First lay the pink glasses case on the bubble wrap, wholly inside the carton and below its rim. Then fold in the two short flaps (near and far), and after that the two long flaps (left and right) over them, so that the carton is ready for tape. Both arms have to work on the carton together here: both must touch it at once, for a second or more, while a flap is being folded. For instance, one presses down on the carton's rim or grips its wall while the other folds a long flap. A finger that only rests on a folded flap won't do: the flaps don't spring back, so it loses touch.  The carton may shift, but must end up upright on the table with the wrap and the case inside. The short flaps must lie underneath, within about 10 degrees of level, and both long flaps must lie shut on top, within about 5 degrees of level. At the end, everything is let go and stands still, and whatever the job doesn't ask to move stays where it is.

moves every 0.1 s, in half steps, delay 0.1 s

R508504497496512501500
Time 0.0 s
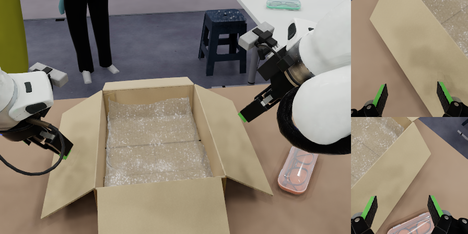C535 R539605403471579554573482566085e606509278 L432621388511588545591510460085e401509264

R515508494490524503500
R526510489486530500500
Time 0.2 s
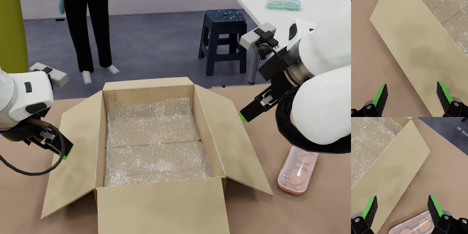C535 R541606403473580554577485562085e605509277 L432621388511588545591510460085e401509264

R528508485486532502500
R534512484486538502500
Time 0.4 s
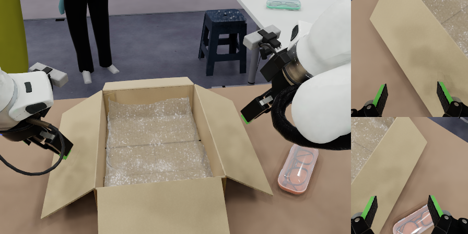C535 R543607402478583552584489553085e603509275 L432621388511588545591510460085e401509264

R536516485484540502500
R536518485482542502500
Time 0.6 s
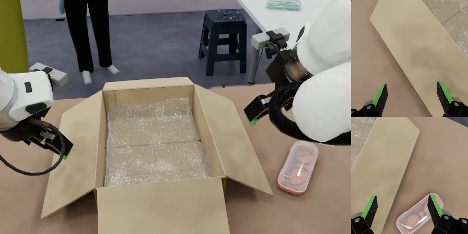C535 R547609400484585550591493541085e601510272 L432621388511588545591510460085e401509264

R534514486481542504500
R532518484481544504500
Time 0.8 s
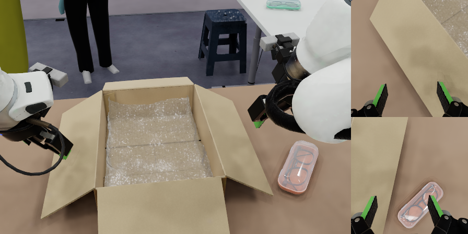C535 R551611399491589545596497526085e599510271 L432621388511588545591510460085e401509264

R532520484481544504500
R530522486481544504500
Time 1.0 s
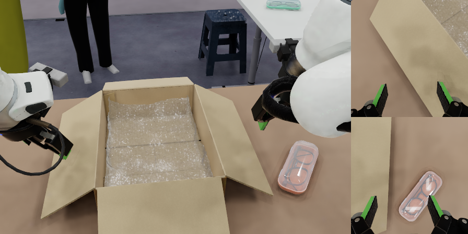C535 R555613397496592540599500510085e597510271 L432621388511588545591510460085e401509264

R528524487481542504500
R528526489481540504500
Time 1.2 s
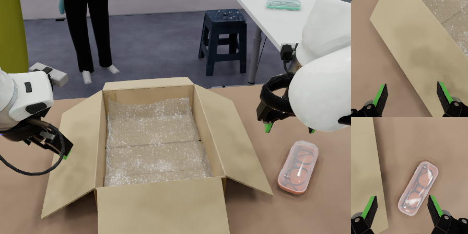C535 R558615395501594534600501493085e596510272 L432621388511588545591510460085e401509264

R528526489481540504500
R524522489483538504500
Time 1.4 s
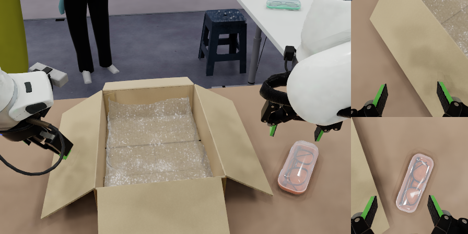C535 R562619393505597525597502474085e594510275 L432621388511588545591510460085e401509264

R519520490483536504500
R515514494486530502500
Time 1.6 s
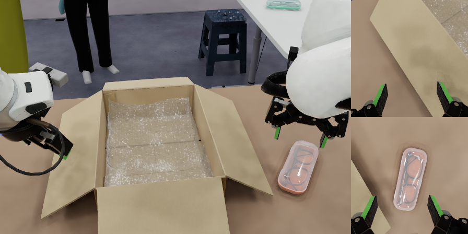C535 R564621392506598520593502464085e594509277 L432621388511588545591510460085e401509264

R511512495488526502500
R504504499494514501500
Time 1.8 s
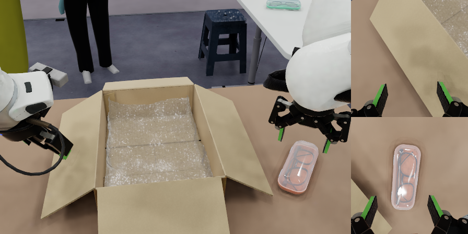C535 R566622392507599514589500454085e594509279 L432621388511588545591510460085e401509264

hold
hold
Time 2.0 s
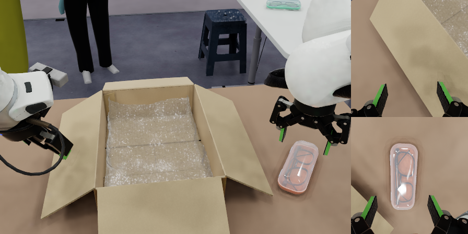C535 R566623392507599512587500451085e594509280 L432621388511588545591510460085e401509264

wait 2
R505534507500502500500
R510568513
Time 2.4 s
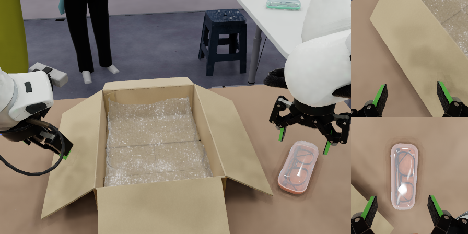C535 R566624392507599512587500451085e594509283 L432621388511588545591510460085e401509264

R510588517500502500500
R506576517
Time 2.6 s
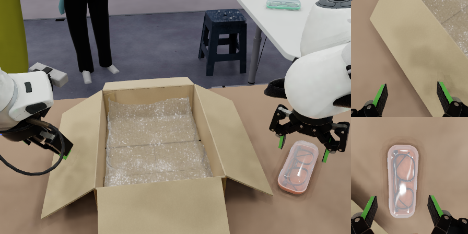C535 R567632393507599512587499450085e594509287 L432621388511588545591510460085e401509264

R500548512
R501540506
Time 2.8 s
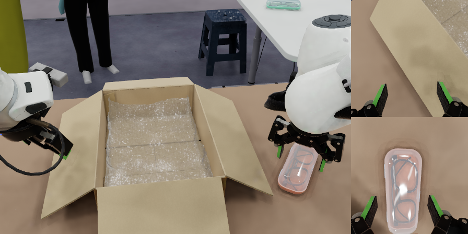C535 R568638394507599511587499450085e594509294 L432621388511588545591510460085e401509264

R501524504502502500460
R500510502502502500460
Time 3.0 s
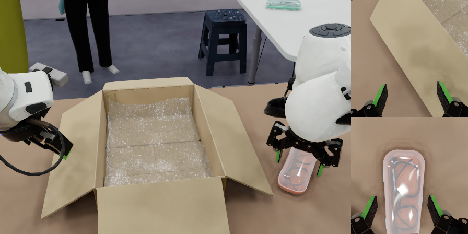C535 R568642395507599512586499450084e594509297 L432621388511588545591510460085e401509264

R498500502500500500460
R498500500500500500460
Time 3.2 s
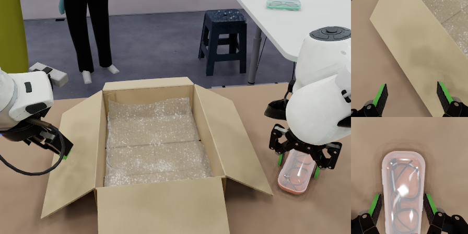C535 R568643395507599512586500449068e595509298 L432621388511588545591510460085e401509264

R500500500500500500460
R500500500500500500460
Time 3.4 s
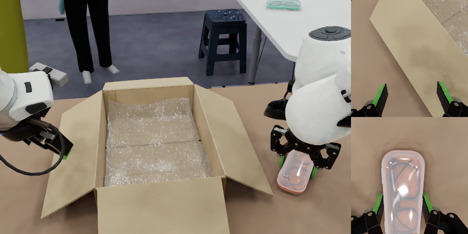C535 R568643395507599512586500449063e595509298 L432621388511588545591510460085e401509264

R500500500500500500460
R500484500 L500494512
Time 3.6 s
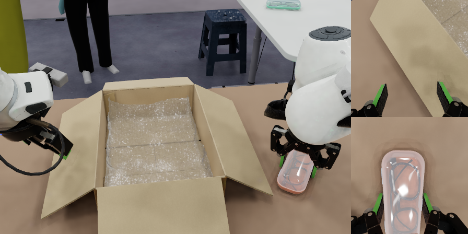C535 R568643395507599512586500449063e595509297 L432621388511588545591510460085e401509264

R500466500 L503486525
R500432500500498500490 L504476545498510500500
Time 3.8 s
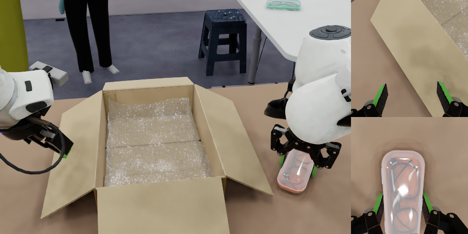C535 R568641395507599512586500449063e594509296 L432620389511588546591510460085e401509264

R498412498500494500490 L505472555496520499500
R488388498498486500490 L505466569496530498483
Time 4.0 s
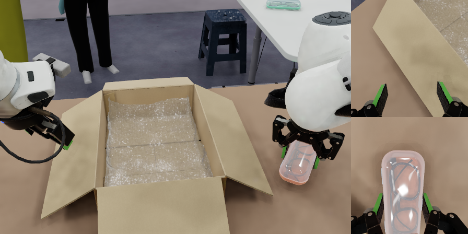C535 R568633395507599513587500450063e594509290 L432617394513589545589510455085e401509267

R476374499498480502490 L508464576498538498483
R433390505498474502490 L510468582498546498469
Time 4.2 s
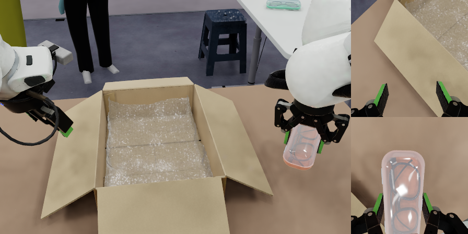C535 R566618395507599513591500458063e594509282 L433612403520589542581509442074e401509274

R402418510498472500490 L510476582498550498478
R371464514498470500490 L509484586500552498470
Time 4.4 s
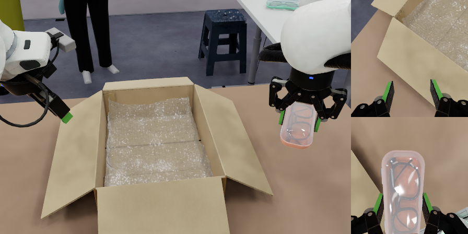C535 R559610396505599514594500465063e594509280 L433610409525589538572509431061e402510279

R368482519498470500490 L507488588504552499479
R366492521498470500490 L507494590504552497471
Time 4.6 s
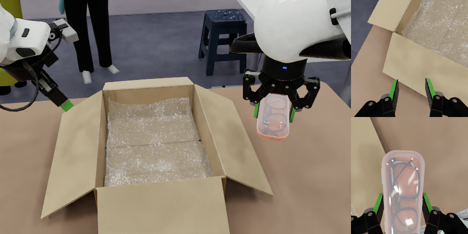C535 R545606397504599514597500476063e593509285 L434609418532589533557510419044e405512287

R364492519498470500490 L507496590505550495480
R364492519500472500490 L507500590507548493471
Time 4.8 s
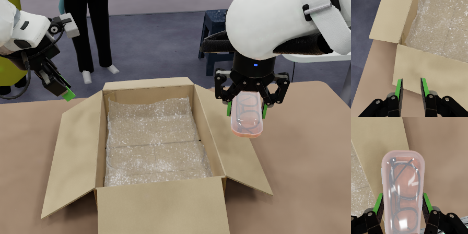C535 R531606399502599514599500488063e592509293 L434608427538588528541511409028e408516297

R366494519500472500490 L509500590507544493480
R366504521500476498490 L507502588507536491481
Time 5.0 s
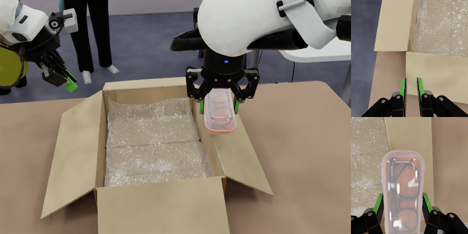C535 R516605401500599514600500499063e590511302 L435609436545586524525513404017e409521307

R366510521498478498490 L507500590507530491487
R385550517498486498490 L507502590506516489500
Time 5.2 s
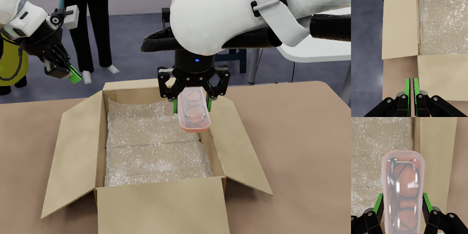C535 R502606402499599514600500508063e587514312 L435609445550584520513516402003e409528317

R405580514 L509506590504504488500
R448604509 L509516586504500488500
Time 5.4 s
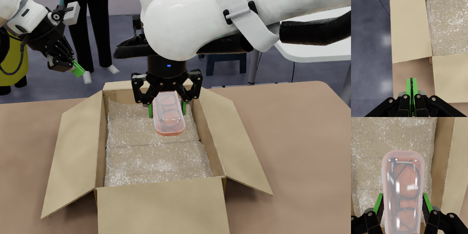C535 R491612404499599513599500512063e582519322 L436610454554582519510517402000e408536325

R475602507 L510528582504500486500
R498578504 L510548560504500484500
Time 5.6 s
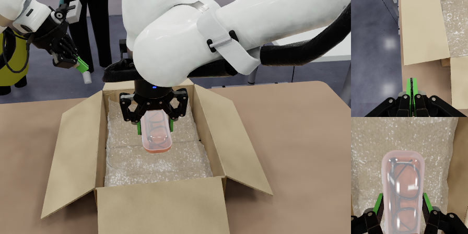C535 R486623404499599513599499512063e579523328 L437612462557580521510518402000e407544332

R494564499 L509564539506500483500
R492542499 L510562515506500487500
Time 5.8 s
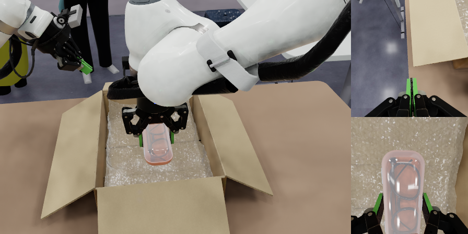C535 R486631404499599513599499512063e578525331 L437618468561576522512519402000e405552337

R496532501 L509554507505500491500
R499516504 L508538501
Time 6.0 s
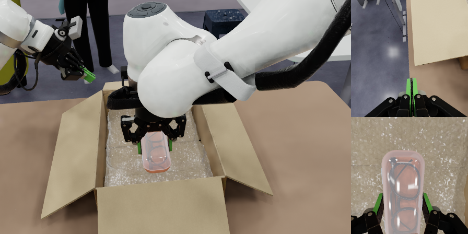C535 R485636404499599513599499512063e577527332 L438625469564573523512520403000e404555338

R500508500 L504530501
R498504500502498502522 L502514500
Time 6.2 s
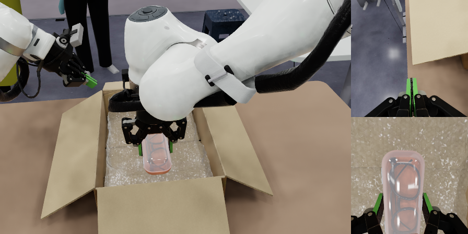C535 R485637404499599513599499512063e576527333 L439629469565572523512520403000e404556339

R498504500502498502522
R500504498500500500522
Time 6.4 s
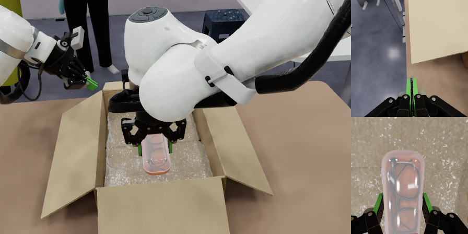C535 R485637404498599514599500512066e576527333 L439631469565572524512520403000e404557339

R502502498500500500516
R500500500500500500507
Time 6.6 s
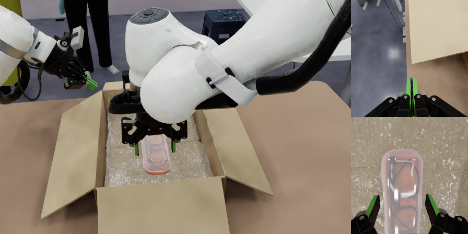C535 R485638404498599514599500512081e576527333 L439630469565572524512521403000e404557339

hold
hold
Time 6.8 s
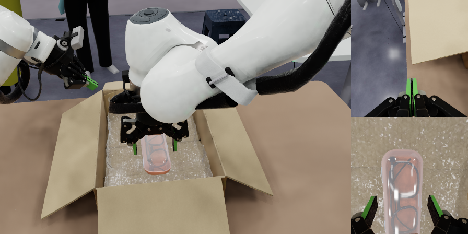C535 R485638404498599514599500512085e576527332 L439630469565572524512521403000e404557339

hold
R500486498 L518516500
R502472498 L534532500
R503450494500490500500 L548534500
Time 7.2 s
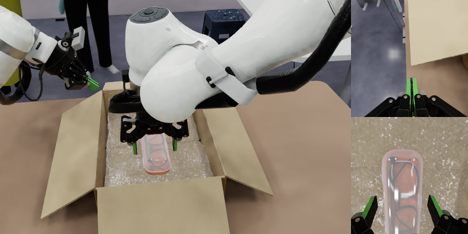C535 R485635404498599514599500513085e577526331 L442633469566572523512520403000e405558339

R503438492498480502500 L550520500
R505428491498464504490 L538502499
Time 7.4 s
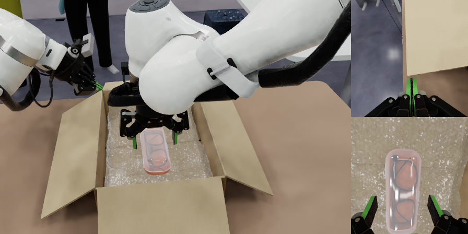C535 R485631404497599515598500518085e578524330 L446635469566572524512521403000e407559340

R509420491498452504490 L528500500498502500500
R519424476498448504477 L512488500
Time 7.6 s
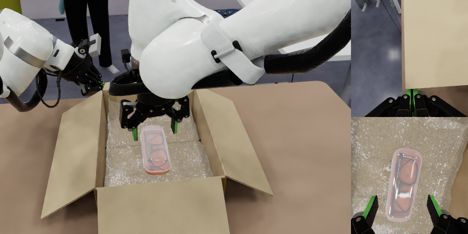C535 R486623403494599514594501533079e580522326 L450635469566571524512521403000e408559340

R527428465498448504486 L502476500
R541448449498448504473 L499456496
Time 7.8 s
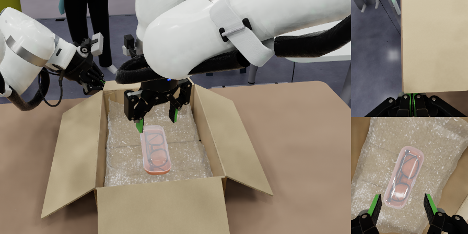C535 R488613400489599511583503555063e584517320 L451633469566571523512521403000e408558339

R548462442498446504483 L501446490
R553482434496448503472 L502438482
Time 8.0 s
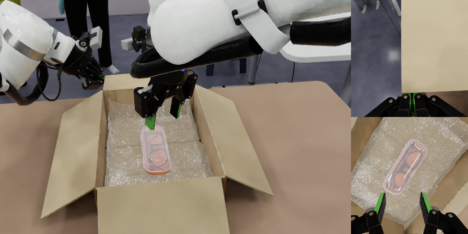C535 R492609396487599509574504567057e586514314 L452629469566571523512521403000e408557339

R553490434498450504479 L501438478
R555498433499450504474 L502440468
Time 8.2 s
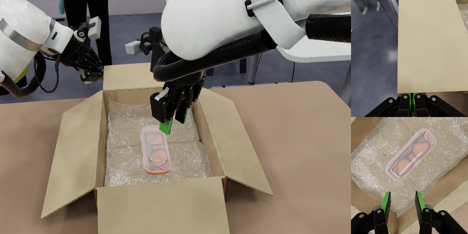C535 R498607388485599504555505583035e588511302 L452620467567571523512521403000e408551336

R555500433499452506483 L503442464
R555500434501456508472 L504448454
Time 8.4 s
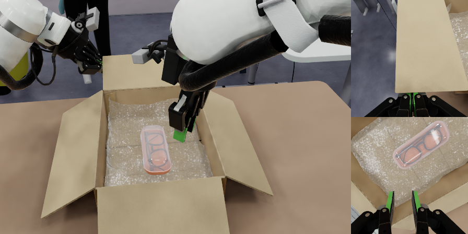C535 R503607382483599502543505590028e589510294 L452615465567571523512521403000e408547333

R553500434501458508479 L505452448
R555502433505462511485 L506460440
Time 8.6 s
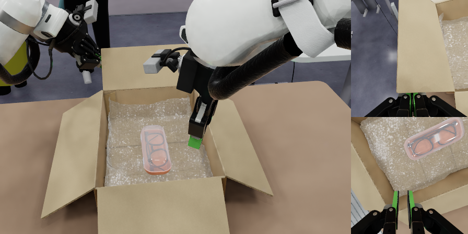C535 R508607376481598499527506596011e590509284 L453609460567571523511520403000e408541329

R553500432504466515494 L506466438
R555502434506470519500 L507480432
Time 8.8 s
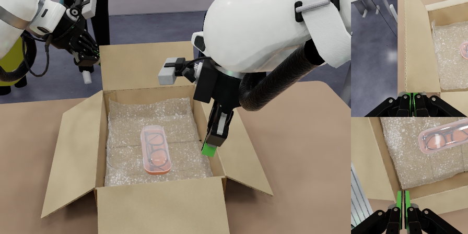C535 R514607369477597498514505599002e593510274 L453605454566571522511520403000e408534324

R553504434506472519500 L507490430
R551516436509476523500 L507502428
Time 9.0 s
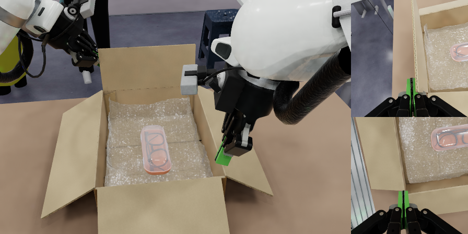C535 R520607362471596497502504600000e597512265 L454602447566572522511520403000e408529318

R549526436509480525500 L507510428
R537552450510486530500 L507520430
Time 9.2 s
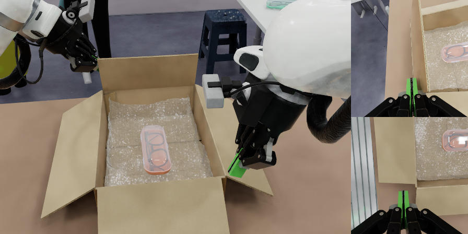C535 R526610354461592497492499600000e604515255 L455603438566572522511520403000e407523310

R523566461510490532500 L507526432
R506578483510494532500 L511530447
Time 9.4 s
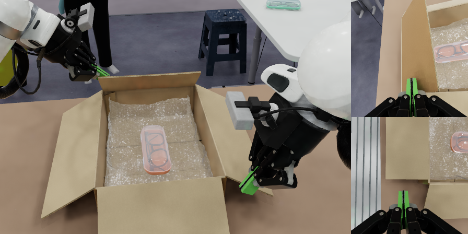C535 R528614351454589498489496599000e609517251 L456605432566572522511520403000e407521307

R499578494508496531500 L516532458
R490566503505500523500 L519528474
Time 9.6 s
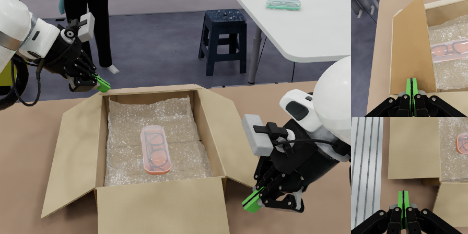C535 R529622349444583500487491599000e613516254 L457608427566572522511520403000e407519303

R491560505502500512500 L517522480
R492540503 L507514491
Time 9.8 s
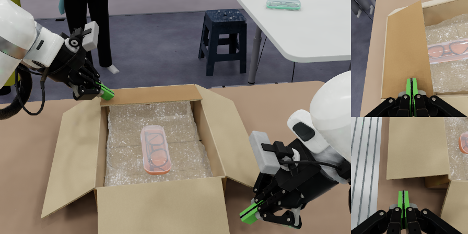C535 R529630349438579501488489599000e613513262 L459611424566572522511520403000e408518302

R494530503 L500514498
R498516502 L496504499498488502500
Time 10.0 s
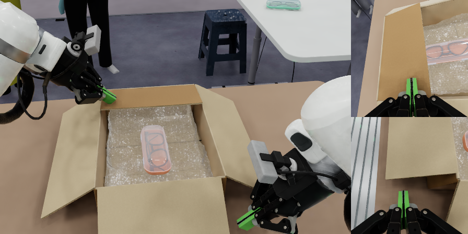C535 R528633349437578501488489599000e611511267 L460612423566572522511520403000e408518302

R496504501 L496496498494476503500
R498498502 L500488488489468505500
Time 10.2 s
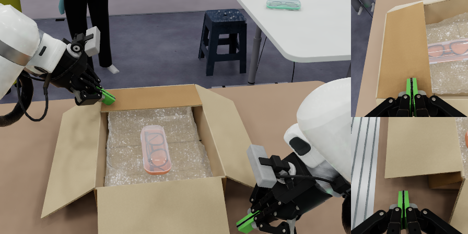C535 R528635349437578501488489599000e610511269 L459613423564572525517519403000e408518301

Re493502493 L500486484487466504500
Re493502491 L494490483487464506500
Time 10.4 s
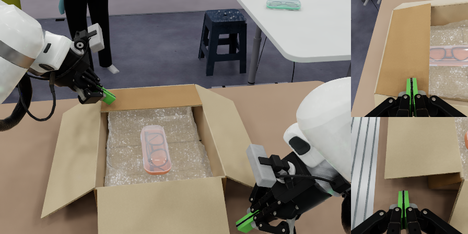C535 R528635349437578501488489599000e610511269 L460611422560574530528515405000e409516298

L492490481485462506500
L493494477485458506500
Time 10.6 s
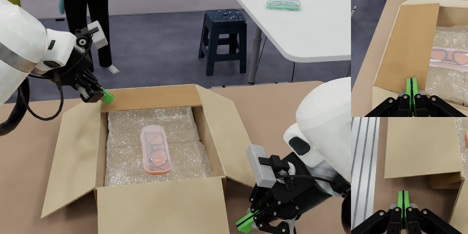C535 R528635349437578501488489599000e609511269 L459610421555577534541511409000e409515294

L493498477485458506500
L493502477485456508500
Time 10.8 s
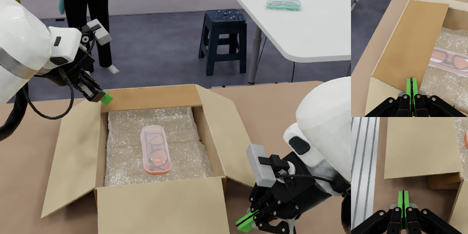C535 R528635349437578501488488599000e609511269 L458610418546580538558506419000e409513290

L493502477483456508500
L491502477483454508500
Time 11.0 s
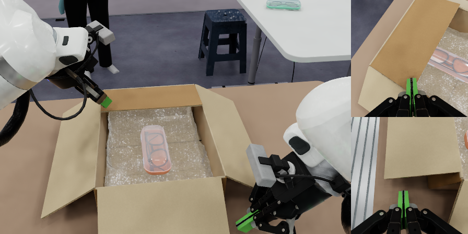C535 R528635349437578501488489599000e609511269 L458610416540583540567503426000e409512288

L489504476483454508500
L489502478485454508500
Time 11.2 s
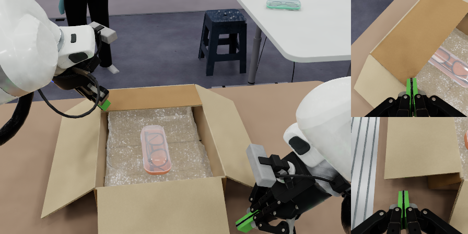C535 R528635349437578501488488599000e609511269 L457610413532586540578500438000e408512286

L491502477485454506500
L491504477485458506500
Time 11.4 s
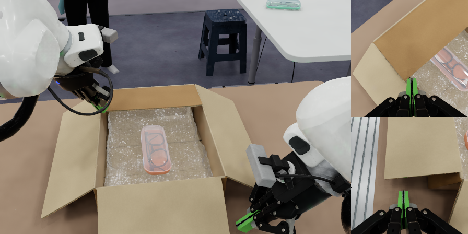C535 R528635349437578501488488599000e609511268 L457611411523589540588499452000e408511284

L491504479485460506500
L492506485487462506500
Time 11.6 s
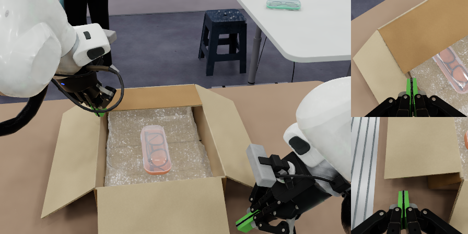C535 R528635349437578501488488599000e609511268 L456611408516591538594498466000e407511283

L493506489489464507500
L495506491489468507500
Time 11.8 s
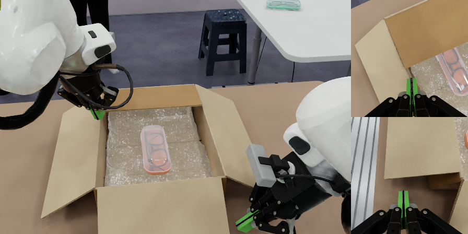C535 R528635349437578501488488599000e609511268 L455612406508594535598499482000e408511282

L497506496489472505500
L498502502494484503500
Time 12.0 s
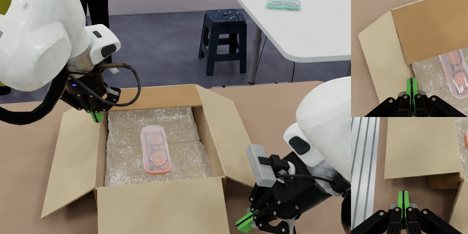C535 R528635349437578501488488599000e609511268 L455613405504595532600499490000e408511283

L499502504
hold
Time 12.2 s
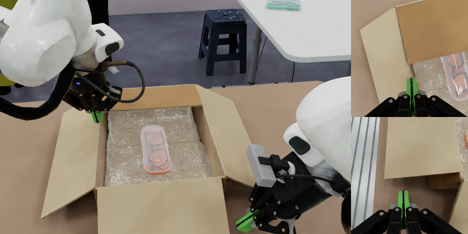C535 R528635349437578501488488599000e609511268 L455613405502595530600500494000e408511283

hold
hold
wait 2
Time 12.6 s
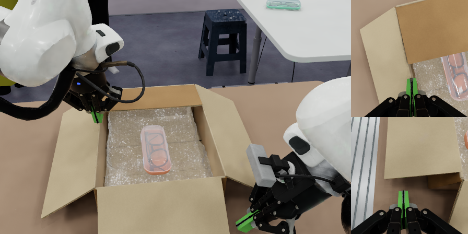C535 R528635349437578501488488599000e609511268 L455613405502595530600500494000e409511284

hold
hold
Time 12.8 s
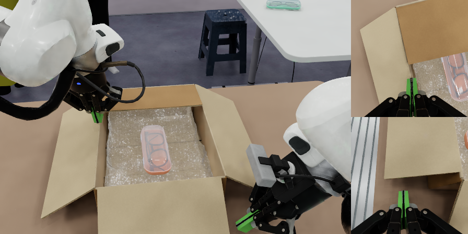C535 R528635349437578501488488599000e609511269 L455613405501595530600500494000e409511284

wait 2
R486510502 L500508502
R471522504 L500518502
R459522507 L502522502
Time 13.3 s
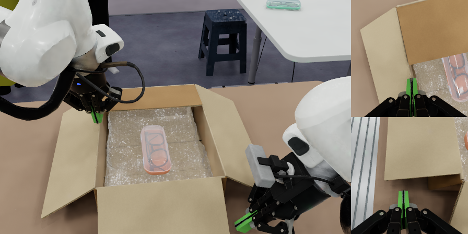C535 R527636349437578501488488599000e608510270 L455614406501595530600500495000e409512284

R455514508 L502518500
R463500505 L500508498
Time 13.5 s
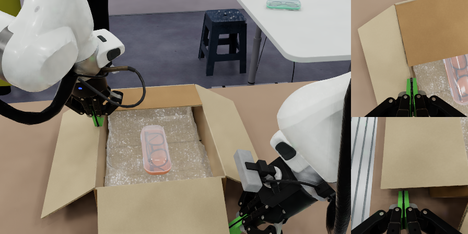C535 R522638350437578501488489599000e604509276 L455616406501595530600500495000e409512285

R474502501 L500510498
R491492495 L500510498
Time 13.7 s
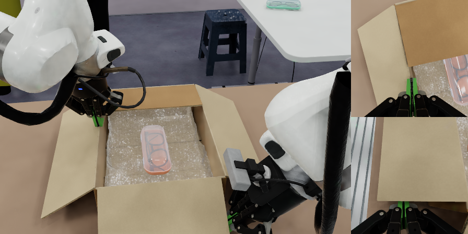C535 R519638350437578501488488599000e602509278 L455616406501595530600500495000e409512286

R498480488 L500510498
R503462476 L500510498
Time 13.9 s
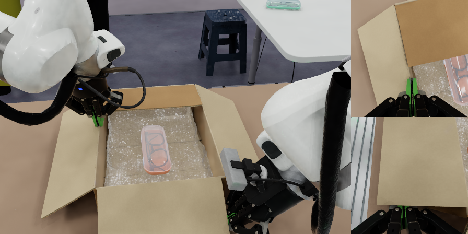C535 R518636349437578502488488599000e604509275 L455616406501595530600500495001e409512286

R504452470 L500510498
R503438476 L500510498
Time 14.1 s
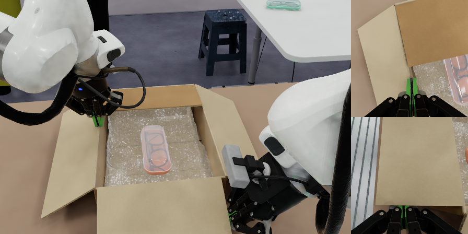C535 R518632347437578502488488599000e607510271 L455616406501595530600500495001e409512286

R504432484 L500510498
R502430500 L500510498
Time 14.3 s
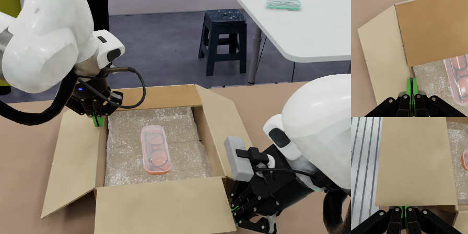C535 R518623345437578502488488599000e613513261 L455616406501595531600500495001e409512286

R500432514 L500510498
R496438530 L500510498
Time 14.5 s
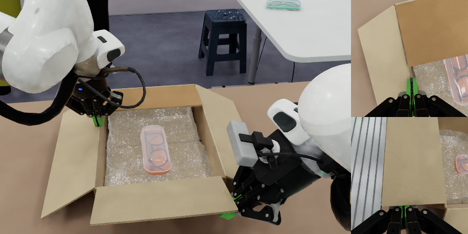C535 R518618345437578502488488599000e616515256 L455616406501595531600500495001e409512286

R495440538 L500510498
R496448548 L500510498
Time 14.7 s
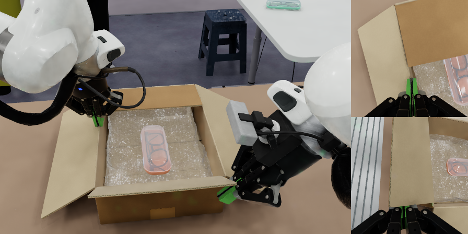C535 R518611348437578502488488599000e615516254 L455616406501595531600500495001e409512286

R493452554 L500510498
R492468563 L500510498
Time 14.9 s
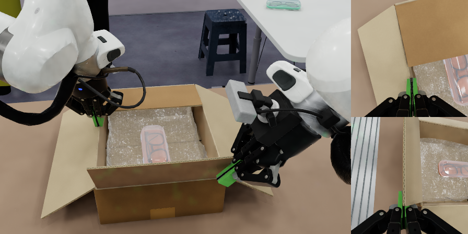C535 R517606353437578502488488599000e614515255 L455616406501595531600500495001e409512286

R491480569 L500510498
R491500571 L500510498
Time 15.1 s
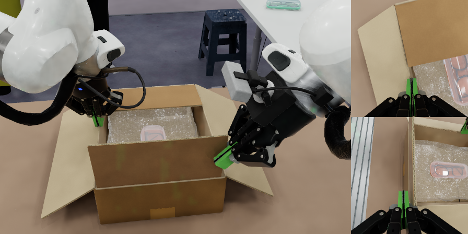C535 R516602361437578502488488599000e610513262 L455616406501595531600500495001e409512286

R489508573 L500510498
R483520570 L500510498
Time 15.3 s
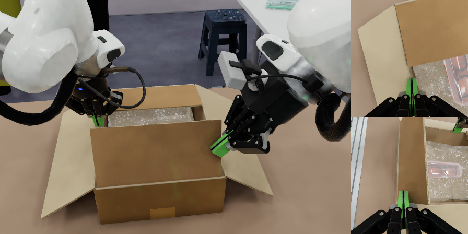C535 R516603367437578501488488599000e607511267 L455616406501595531600500495001e409512286

R479526570 L500510498
R476530557 L500510498
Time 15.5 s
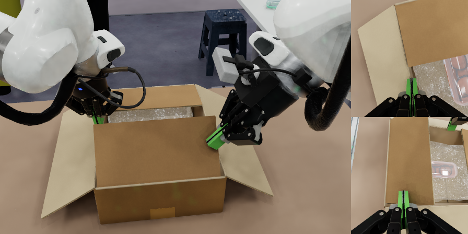C535 R514605374437578501488489599000e604509275 L455616406501595531600500495001e409512286

R477530550 L500510498
R483526534 L500510498
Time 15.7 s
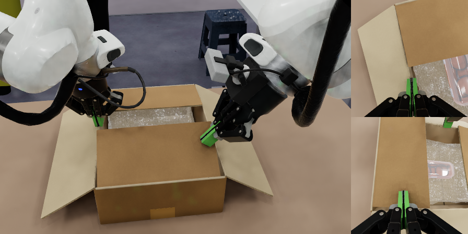C535 R512608379437578501488489599000e600508282 L455616406501595531600500495001e409512286

R486524526 L500510498
R492518515 L500510498
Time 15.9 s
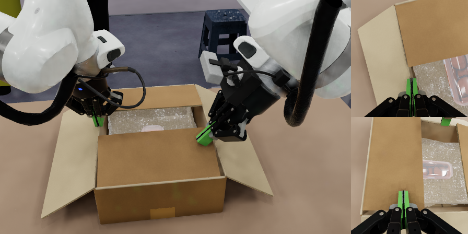C535 R510611382437578501488489599000e599508287 L455616406501595531600500495001e409512286

R495516507 L500510498
R498510502 L500510498
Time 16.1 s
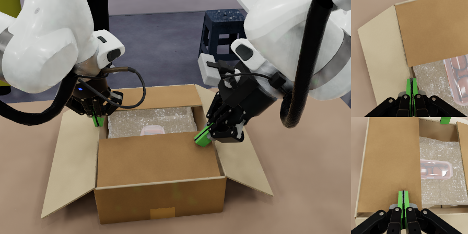C535 R510612383437578501488489599000e598508289 L455616406501595531600500495001e409512286

R500506502 L500510498
L500510498
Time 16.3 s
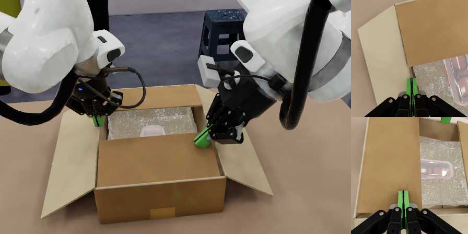C535 R510613383437578501488489599000e597508289 L455616406501595531600500495001e409512286

L500510498
L500510498
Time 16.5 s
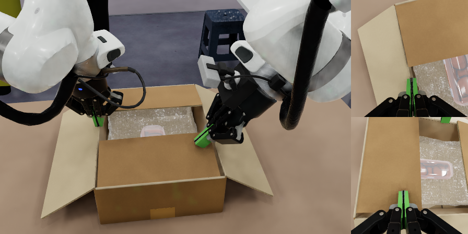C535 R510613384437578501488489599000e597508289 L455616406501595531600500495001e409512286

L500510498
L500510498
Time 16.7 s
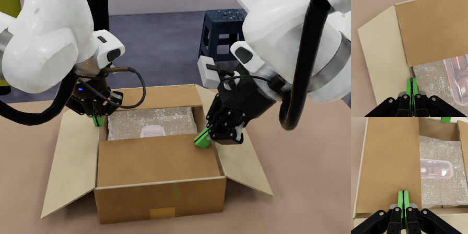C535 R510613384437578501488489599000e597508289 L455616406501595531600500495001e409512286

L500510498
L500510498
L500510498
L500510498
L500510498
L500510498
R502492496501520496500 L494490487506482501500
R507484495499538490500 L485472476512464504500
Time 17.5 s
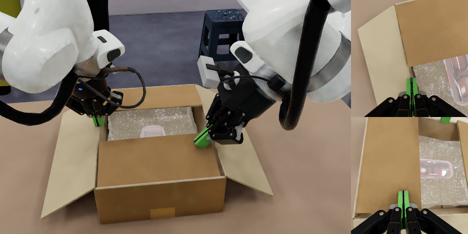C535 R510613384438578503491489599000e597508289 L455616406501595531600500497001e409512285

R515476480502548486500 L480466439517460510500
R521472475500548488500 L481474411517462510500
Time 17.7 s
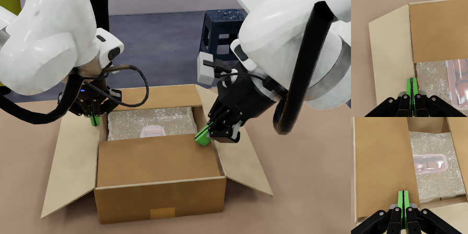C535 R510611384441580512506489599000e598508284 L453613403494593535599502512001e408511281

R536484472500550488500 L482496387519466510500
R541494467498550488500 L481502381519470512500
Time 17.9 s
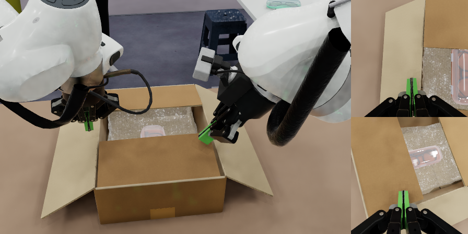C535 R512608381447582522523489597000e600509276 L452611393486591539597504525001e405509271

R543504461497550490500 L479502378518476514500
R543506461499552492500 L481500379517482512500
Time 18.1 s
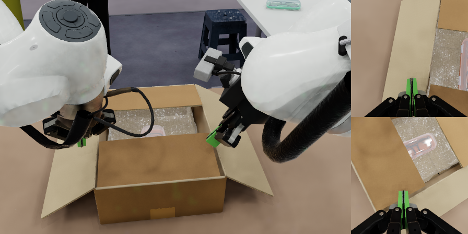C535 R516608378455584530540489591000e600511267 L450611381477587543593507536001e403509261

R543508465499550492500 L479504380515492510500
R541510465499550492500 L479506378515498510500
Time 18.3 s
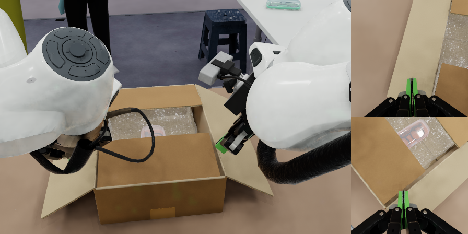C535 R520608374463585537556489582000e598514257 L448611368471584547591509541001e400510250

R541508463499548494500 L482532393511508507500
R543508465499546494500 L486562405505516505500
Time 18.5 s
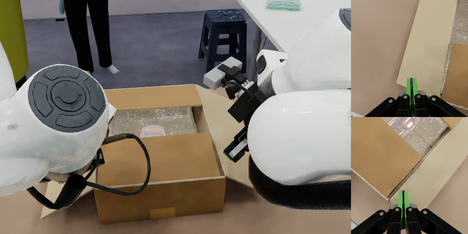C535 R524609371472586542570489571000e596519247 L446612356468580551591510540001e395513239

R543512463501544496500 L490600452500524500500
R543512465500542498500 L494610487500530498500
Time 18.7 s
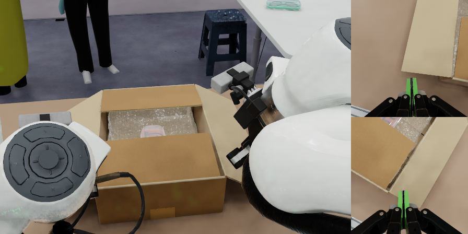C535 R528610367480587545580488559000e594526238 L445620348471579554593511534001e393515234

R541520467502538498500e498560437 L499596524500532498500
R538524469502536500500 L499574538500532500500
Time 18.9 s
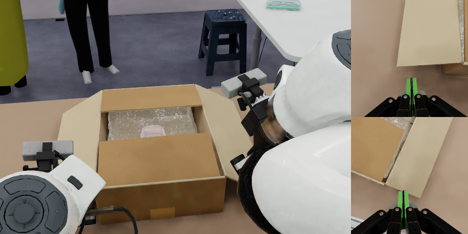C535 R532611363487587548588488546000e593532231 L445631347478579557597511523001e397514236

R531536476506534501500 L502530551502518500500
R529542482506530501500 L502510545e524486564
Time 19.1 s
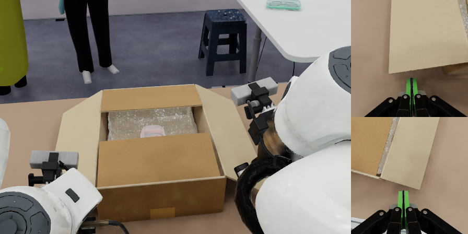C535 R535614360492586550593488535000e594537226 L445637352484579559599510513001e405512243

R518550488508526501500 L504496535e501492540
R513550496510522503500 L499500520
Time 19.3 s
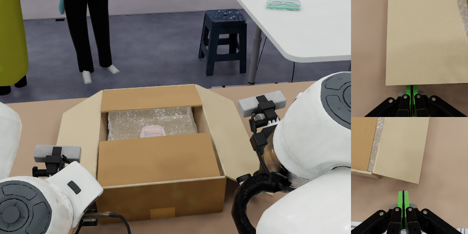C535 R537620358498585553597489523000e593541223 L445637357484579560599510512001e408510250

R510552501512518504500 L487492506
R507554505512516502500 L482476502
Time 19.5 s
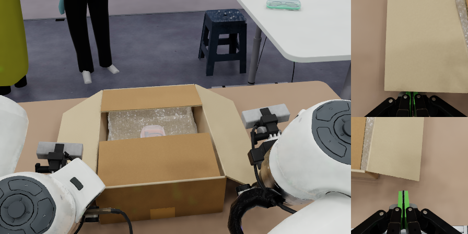C535 R537623358499583556598489518000e592542222 L445637358484579560599511512001e407510251

R505554509512512502500e457508503 L476454497500500498500
R502552512512510502500e449508507 L474444495501500496500
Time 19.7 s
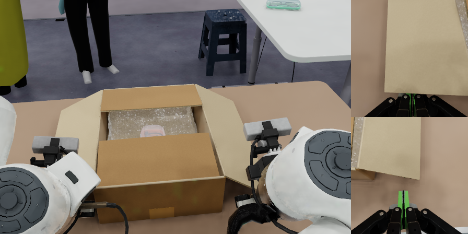C535 R538630358502580560599489512000e588543222 L442633359485579560599510512001e404511245

R503544523514504502500 L480430497501500490500
R500540530514498500500 L488426498500500488500
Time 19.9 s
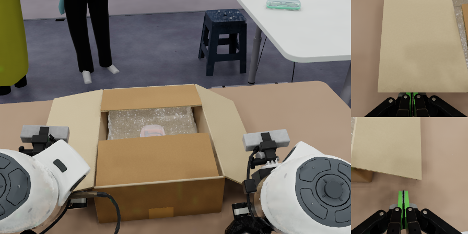C535 R537634359502578562599490510000e584543223 L441628359486579560599508512001e400513240

R497524536508496501500 L506424501500502484500
R497510538504498501500 L520426501500502482500
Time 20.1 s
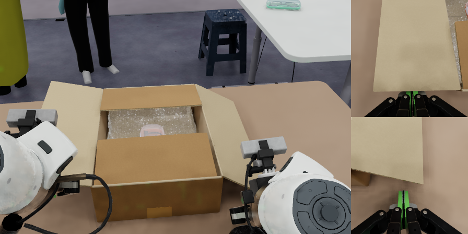C535 R537637362501575566599489511000e579540227 L440619359491579561599502512001e393515234

R494500531e460488531 L534432504500500482500
R497504522 L541434507500500482500
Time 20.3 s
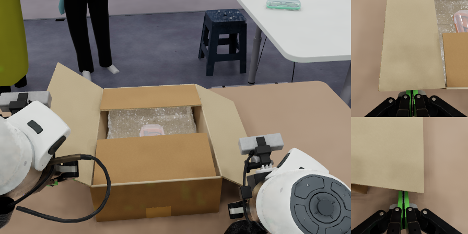C535 R536637366500575567599490512000e574537232 L443612359496579561599495512001e387518231

R502504518 L556446507500500482500
R503502521 L562458506501500480500
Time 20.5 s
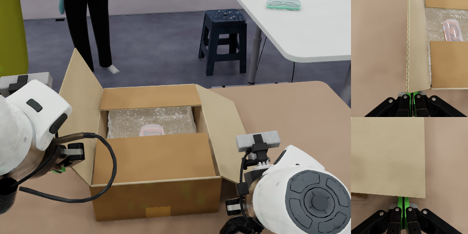C535 R535637367500574567599490512000e571537234 L448605361502578562599488512001e383518231

R512492516 L572478507502500482500
R521480509 L579490512502502482500
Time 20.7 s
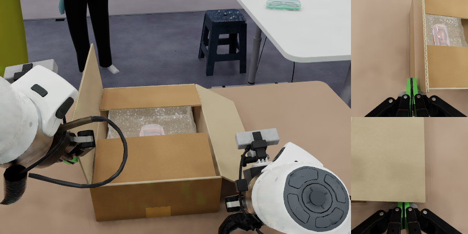C535 R536637369500574567599490512000e570536236 L455601361507578562597481512001e383518233

R528460504e532524458 L581508516494500483500
R532448502e539536445 L576514522488500482500
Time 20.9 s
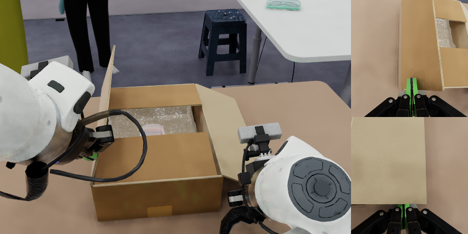C535 R537634370500575567599490512000e571536235 L463600362513577562596475512001e386515237

R524434503500500502500 L573522526483500490500
R518428504497500508500 L571528527481500493500
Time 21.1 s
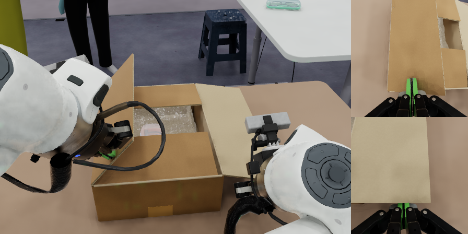C535 R539628370499574567599490512000e576539229 L471602365517579559594470513001e390512245

R503426504496500512500 L557532530482500498500
R492426503496500512500 L547534526486500498500
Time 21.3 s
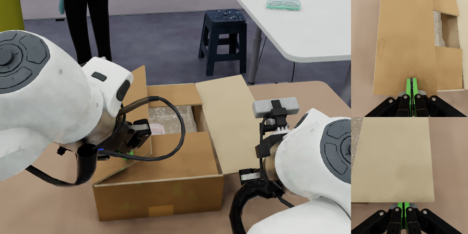C535 R540621371496575566599495512000e581541226 L478605368518583553594469516001e394510254

R474432501498502512500e512532473 L530532520494500499500
R468436500498502514500e503526480 L525526513
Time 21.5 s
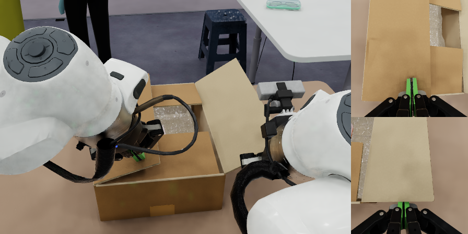C535 R538613371492575566599500513000e583543223 L482609370518585550594470517001e398509261

R456446498498502516500 L511520507
R450452498498502516500 L502516502
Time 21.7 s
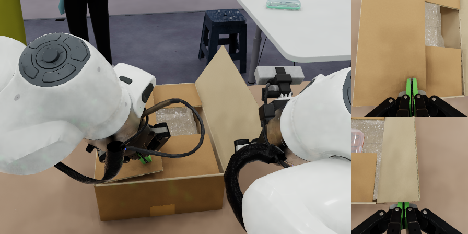C535 R532605371486574565599507512000e584545222 L484612371518585549594470517001e401509264

R438468496496500516500 L498510500
R434482496496502516500 L500506498
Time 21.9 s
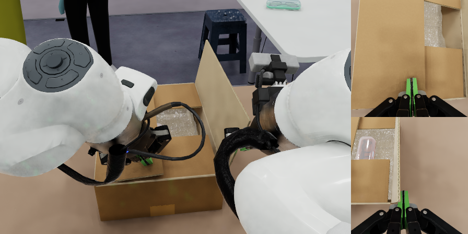C535 R527601370483574565599512512000e584545222 L484613372518585549594470517001e402509265

R431502501490502515500 L488482498
R431512507486502512500 L476458499
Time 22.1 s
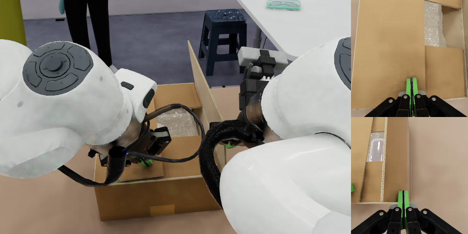C535 R520600369478574563598518512000e583542224 L484613371519585550594470517001e401509264

R436516530478502511500 L433446491
R443512551473502509500 L402454479
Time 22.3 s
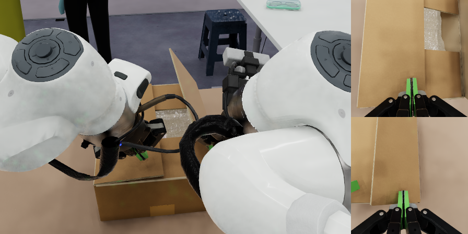C535 R511601370474578557596525510000e578536232 L479607372518585550594470517001e396509259

R450518562471502506500 L386466479
R450520560475502505500 L394468480
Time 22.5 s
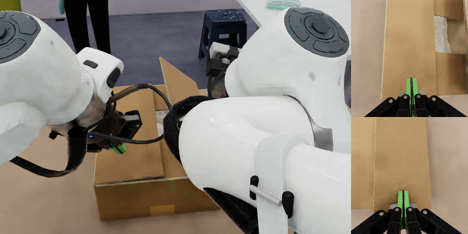C535 R507602375472582550596528507000e575531239 L469604370518585550594470517001e390511253

R453528554478502499500 L421476486
R457530553478502495500 L439482486
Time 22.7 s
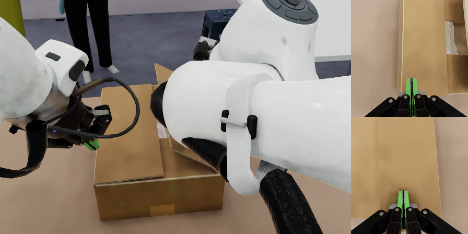C535 R501604381471585543595530504000e570525251 L459600369518585550594470517001e382513246

R465528554484502496500 L473494492
R469526550490500497500e479482586 L493500495
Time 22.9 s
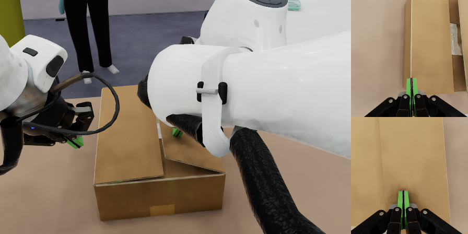C535 R497607386472589537596530502000e566522260 L453599368518585550594470517001e378515243

R477526535e484490558 L504502497
R480522530 L504500499
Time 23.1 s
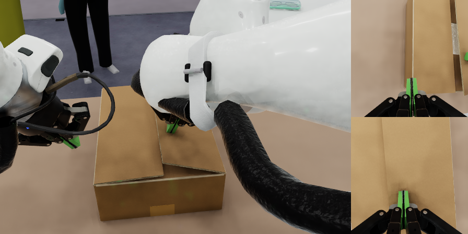C535 R494609391472590535596529502000e564521268 L453599368518585550594470517001e377516242

R494520517
R499522504
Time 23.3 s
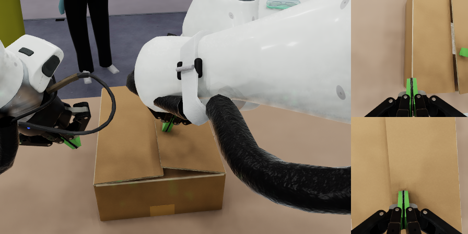C535 R492610394473590535596529501000e563520272 L453599368519585550594470517001e377516242

R502516498
R504514501
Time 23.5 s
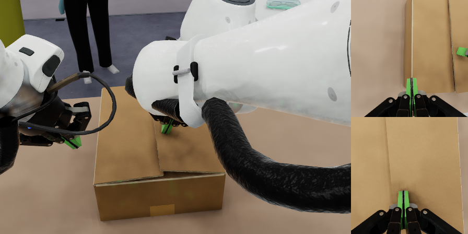C535 R492612394473590535596528501000e562521273 L453599368519585550594470517001e377516242

R504510501
R502508500
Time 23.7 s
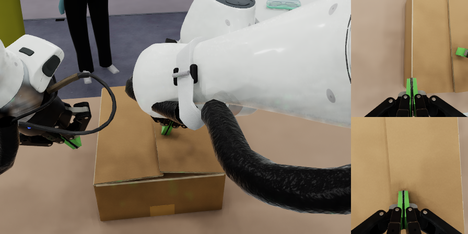C535 R492612394473590535596528501000e562521273 L453599368519585550594470517001e377516242

R502506500
R504506501
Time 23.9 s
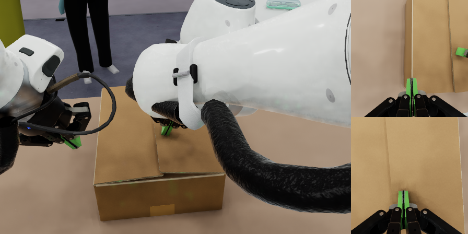C535 R492613394473590535596528501000e562521273 L453599368519585550594470517001e377516242

R504506501
R504506501
R502504500
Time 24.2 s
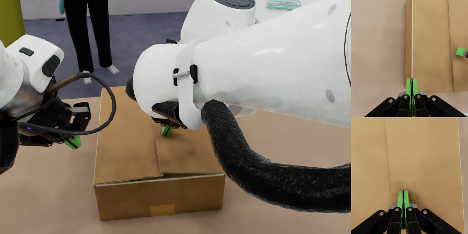C535 R492613394473590535596528501000e562521273 L453599368519585550594470517001e377516242

hold
hold
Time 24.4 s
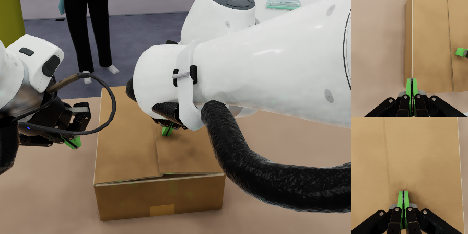C535 R492613394473590534596528501000e562521273 L453599368519585550594470517001e377516242

hold
R500504500
R500506500
R500506500
R502504500
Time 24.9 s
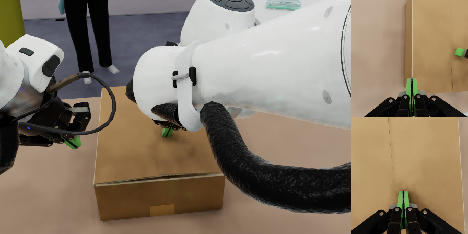C535 R492614394473590535596528501000e561521273 L453599368519585550594470517001e377516242

hold
hold
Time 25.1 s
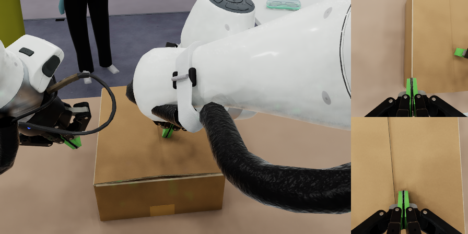C535 R493614394473590535596528501000e561521273 L453599368519585550594470517001e377516242

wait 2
R510478501
R522456503
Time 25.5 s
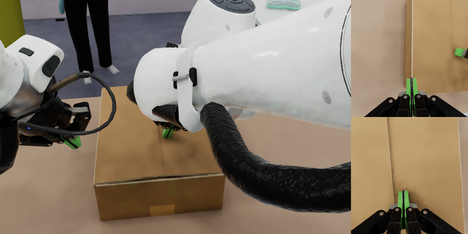C535 R493614394473590535596528501000e562520273 L453599368519585550594470517001e377516242

R564446504
R600454507
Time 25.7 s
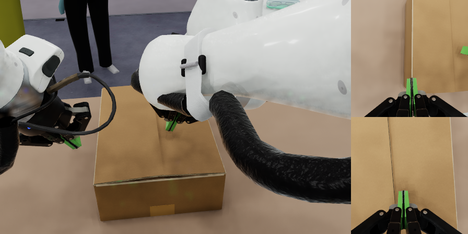C535 R497607395473590535596529501000e565519271 L453599368519585550594470517001e377516242

R618466507
R606466506
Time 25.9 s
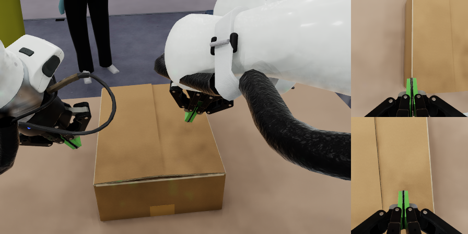C535 R507605397473590535596528501000e568518269 L453599368519585550594470517001e377516242

R580472502
R564478502
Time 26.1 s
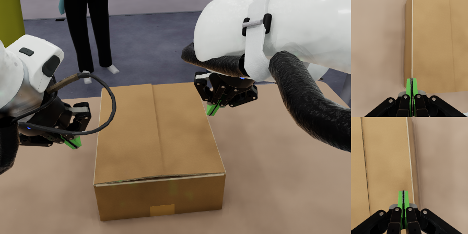C535 R518601398473590535596528501000e571518266 L453599368519585550594470517001e377516242

R531490498e515496492
R508494497e511496495
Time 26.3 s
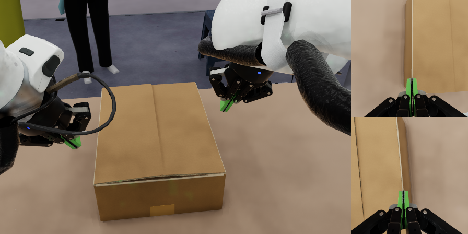C535 R523600398473590535596528501000e572518265 L453599368519585550594470517001e377516242

R495498495
hold
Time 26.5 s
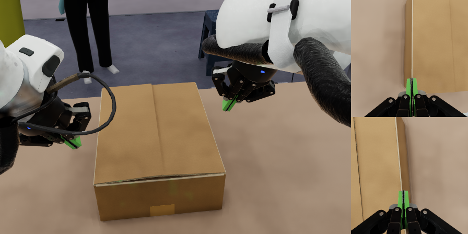C535 R523600398473590534596528501000e573517265 L453599368519585550594470517001e377516242

hold
hold
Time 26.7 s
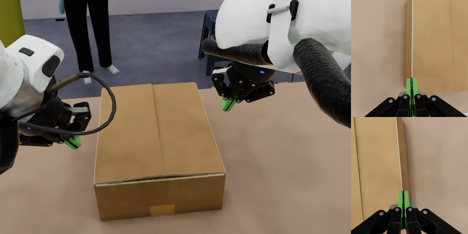C535 R523600398473590534596528501000e573517265 L453599368519585550594470517001e377516242

hold
hold
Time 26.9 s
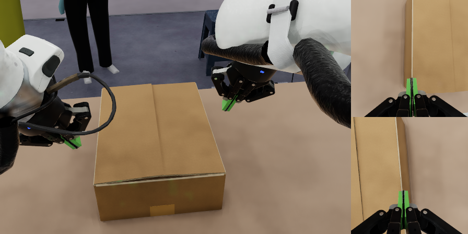C535 R523599398473590535596528501000e573517265 L453599368519585550594470517001e377516242

hold
hold
R500500498500500500540 L500500500500500500540
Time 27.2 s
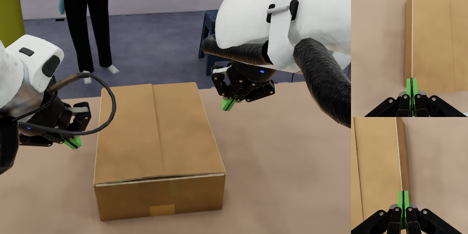C535 R523599398473590535596528501000e573517265 L453599368519585550594470517001e377516242

R500500498500500500540 L500500500500500500540
R500500498500500500540 L500500500500500500540
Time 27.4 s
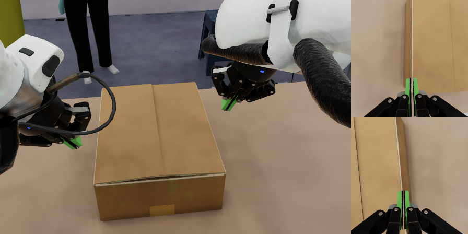C535 R523599398473590535596528501007e573517265 L453599368519585550594470517007e377516242

R500500498500500500540 L500500500500500500540
R502500500500500500540 L500500500500500500540
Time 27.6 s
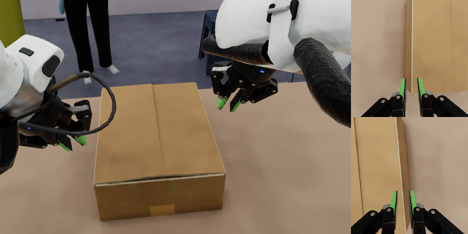C535 R523599398473590534596528501025e573517265 L453599368519585550594470517024e377516242

R502500500500500500540 L500500500500500500540
R500500500500500500540 L500500500500500500540
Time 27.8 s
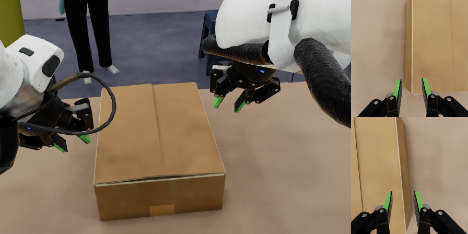C535 R524599398473590534596528501043e573517264 L453599368519585550594470517041e377516242

R500500500500500500538 L500500500500500500540
R500500500500500500529 L500500500500500500532
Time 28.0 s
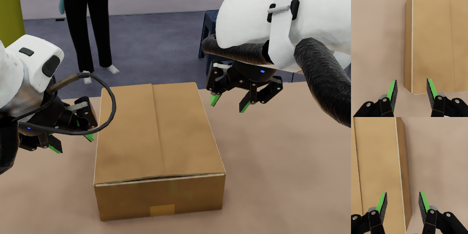C535 R524599398473590534596528501060e573517264 L453599368519585550594470517057e377516242

R500500500500500500520 L500500500500500500524
R500500500500500500511 L500500500500500500516
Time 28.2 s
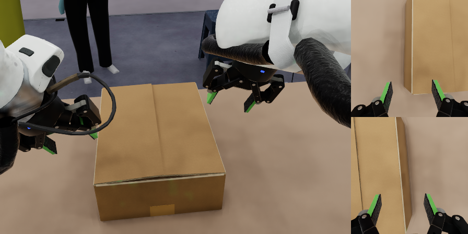C535 R524599398473590534596528501078e573517264 L453599368519585550594470517074e377516242

L500500500500500500507
hold
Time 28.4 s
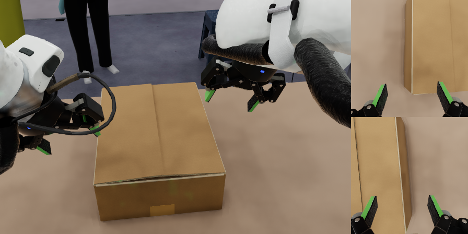C535 R524599398473590534596528501085e573517264 L453599368519585550594470517085e377516242

hold
hold
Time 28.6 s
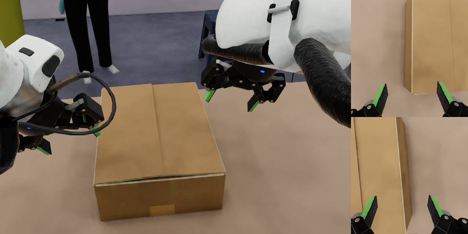C535 R524599398473590534596528501085e573517264 L453599368519585550594470517085e377516242

hold
hold
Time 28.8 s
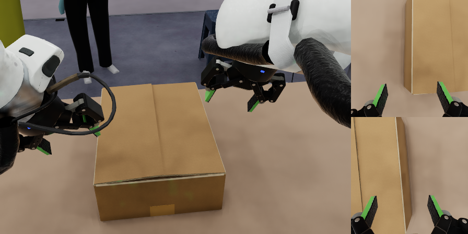C535 R524599398473590534596528501085e573517264 L453599368519585550594470517085e377516242

hold
hold
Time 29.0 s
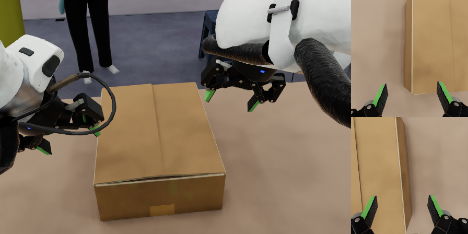C535 R524599398473590534596528501085e573517264 L453599368519585550594470517085e377516242

hold
hold
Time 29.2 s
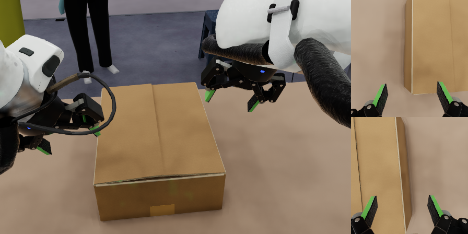C535 R524599398473590534596528501085e573517264 L453599368519585550594470517085e377516242

hold
hold
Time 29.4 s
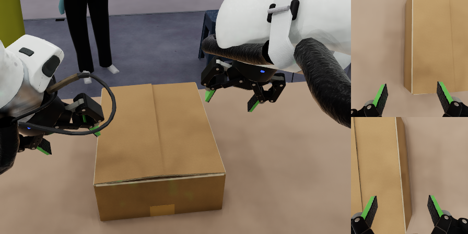C535 R524599398473590534596528501085e573517264 L453599368519585550594470517085e377516242

hold
hold
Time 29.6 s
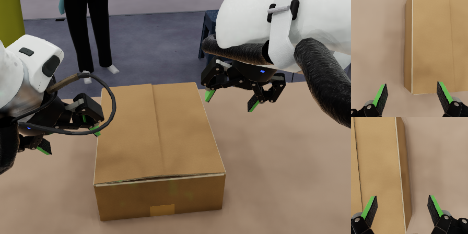C535 R524599398473590534596528501085e573517264 L453599368519585550594470517085e377516242

done
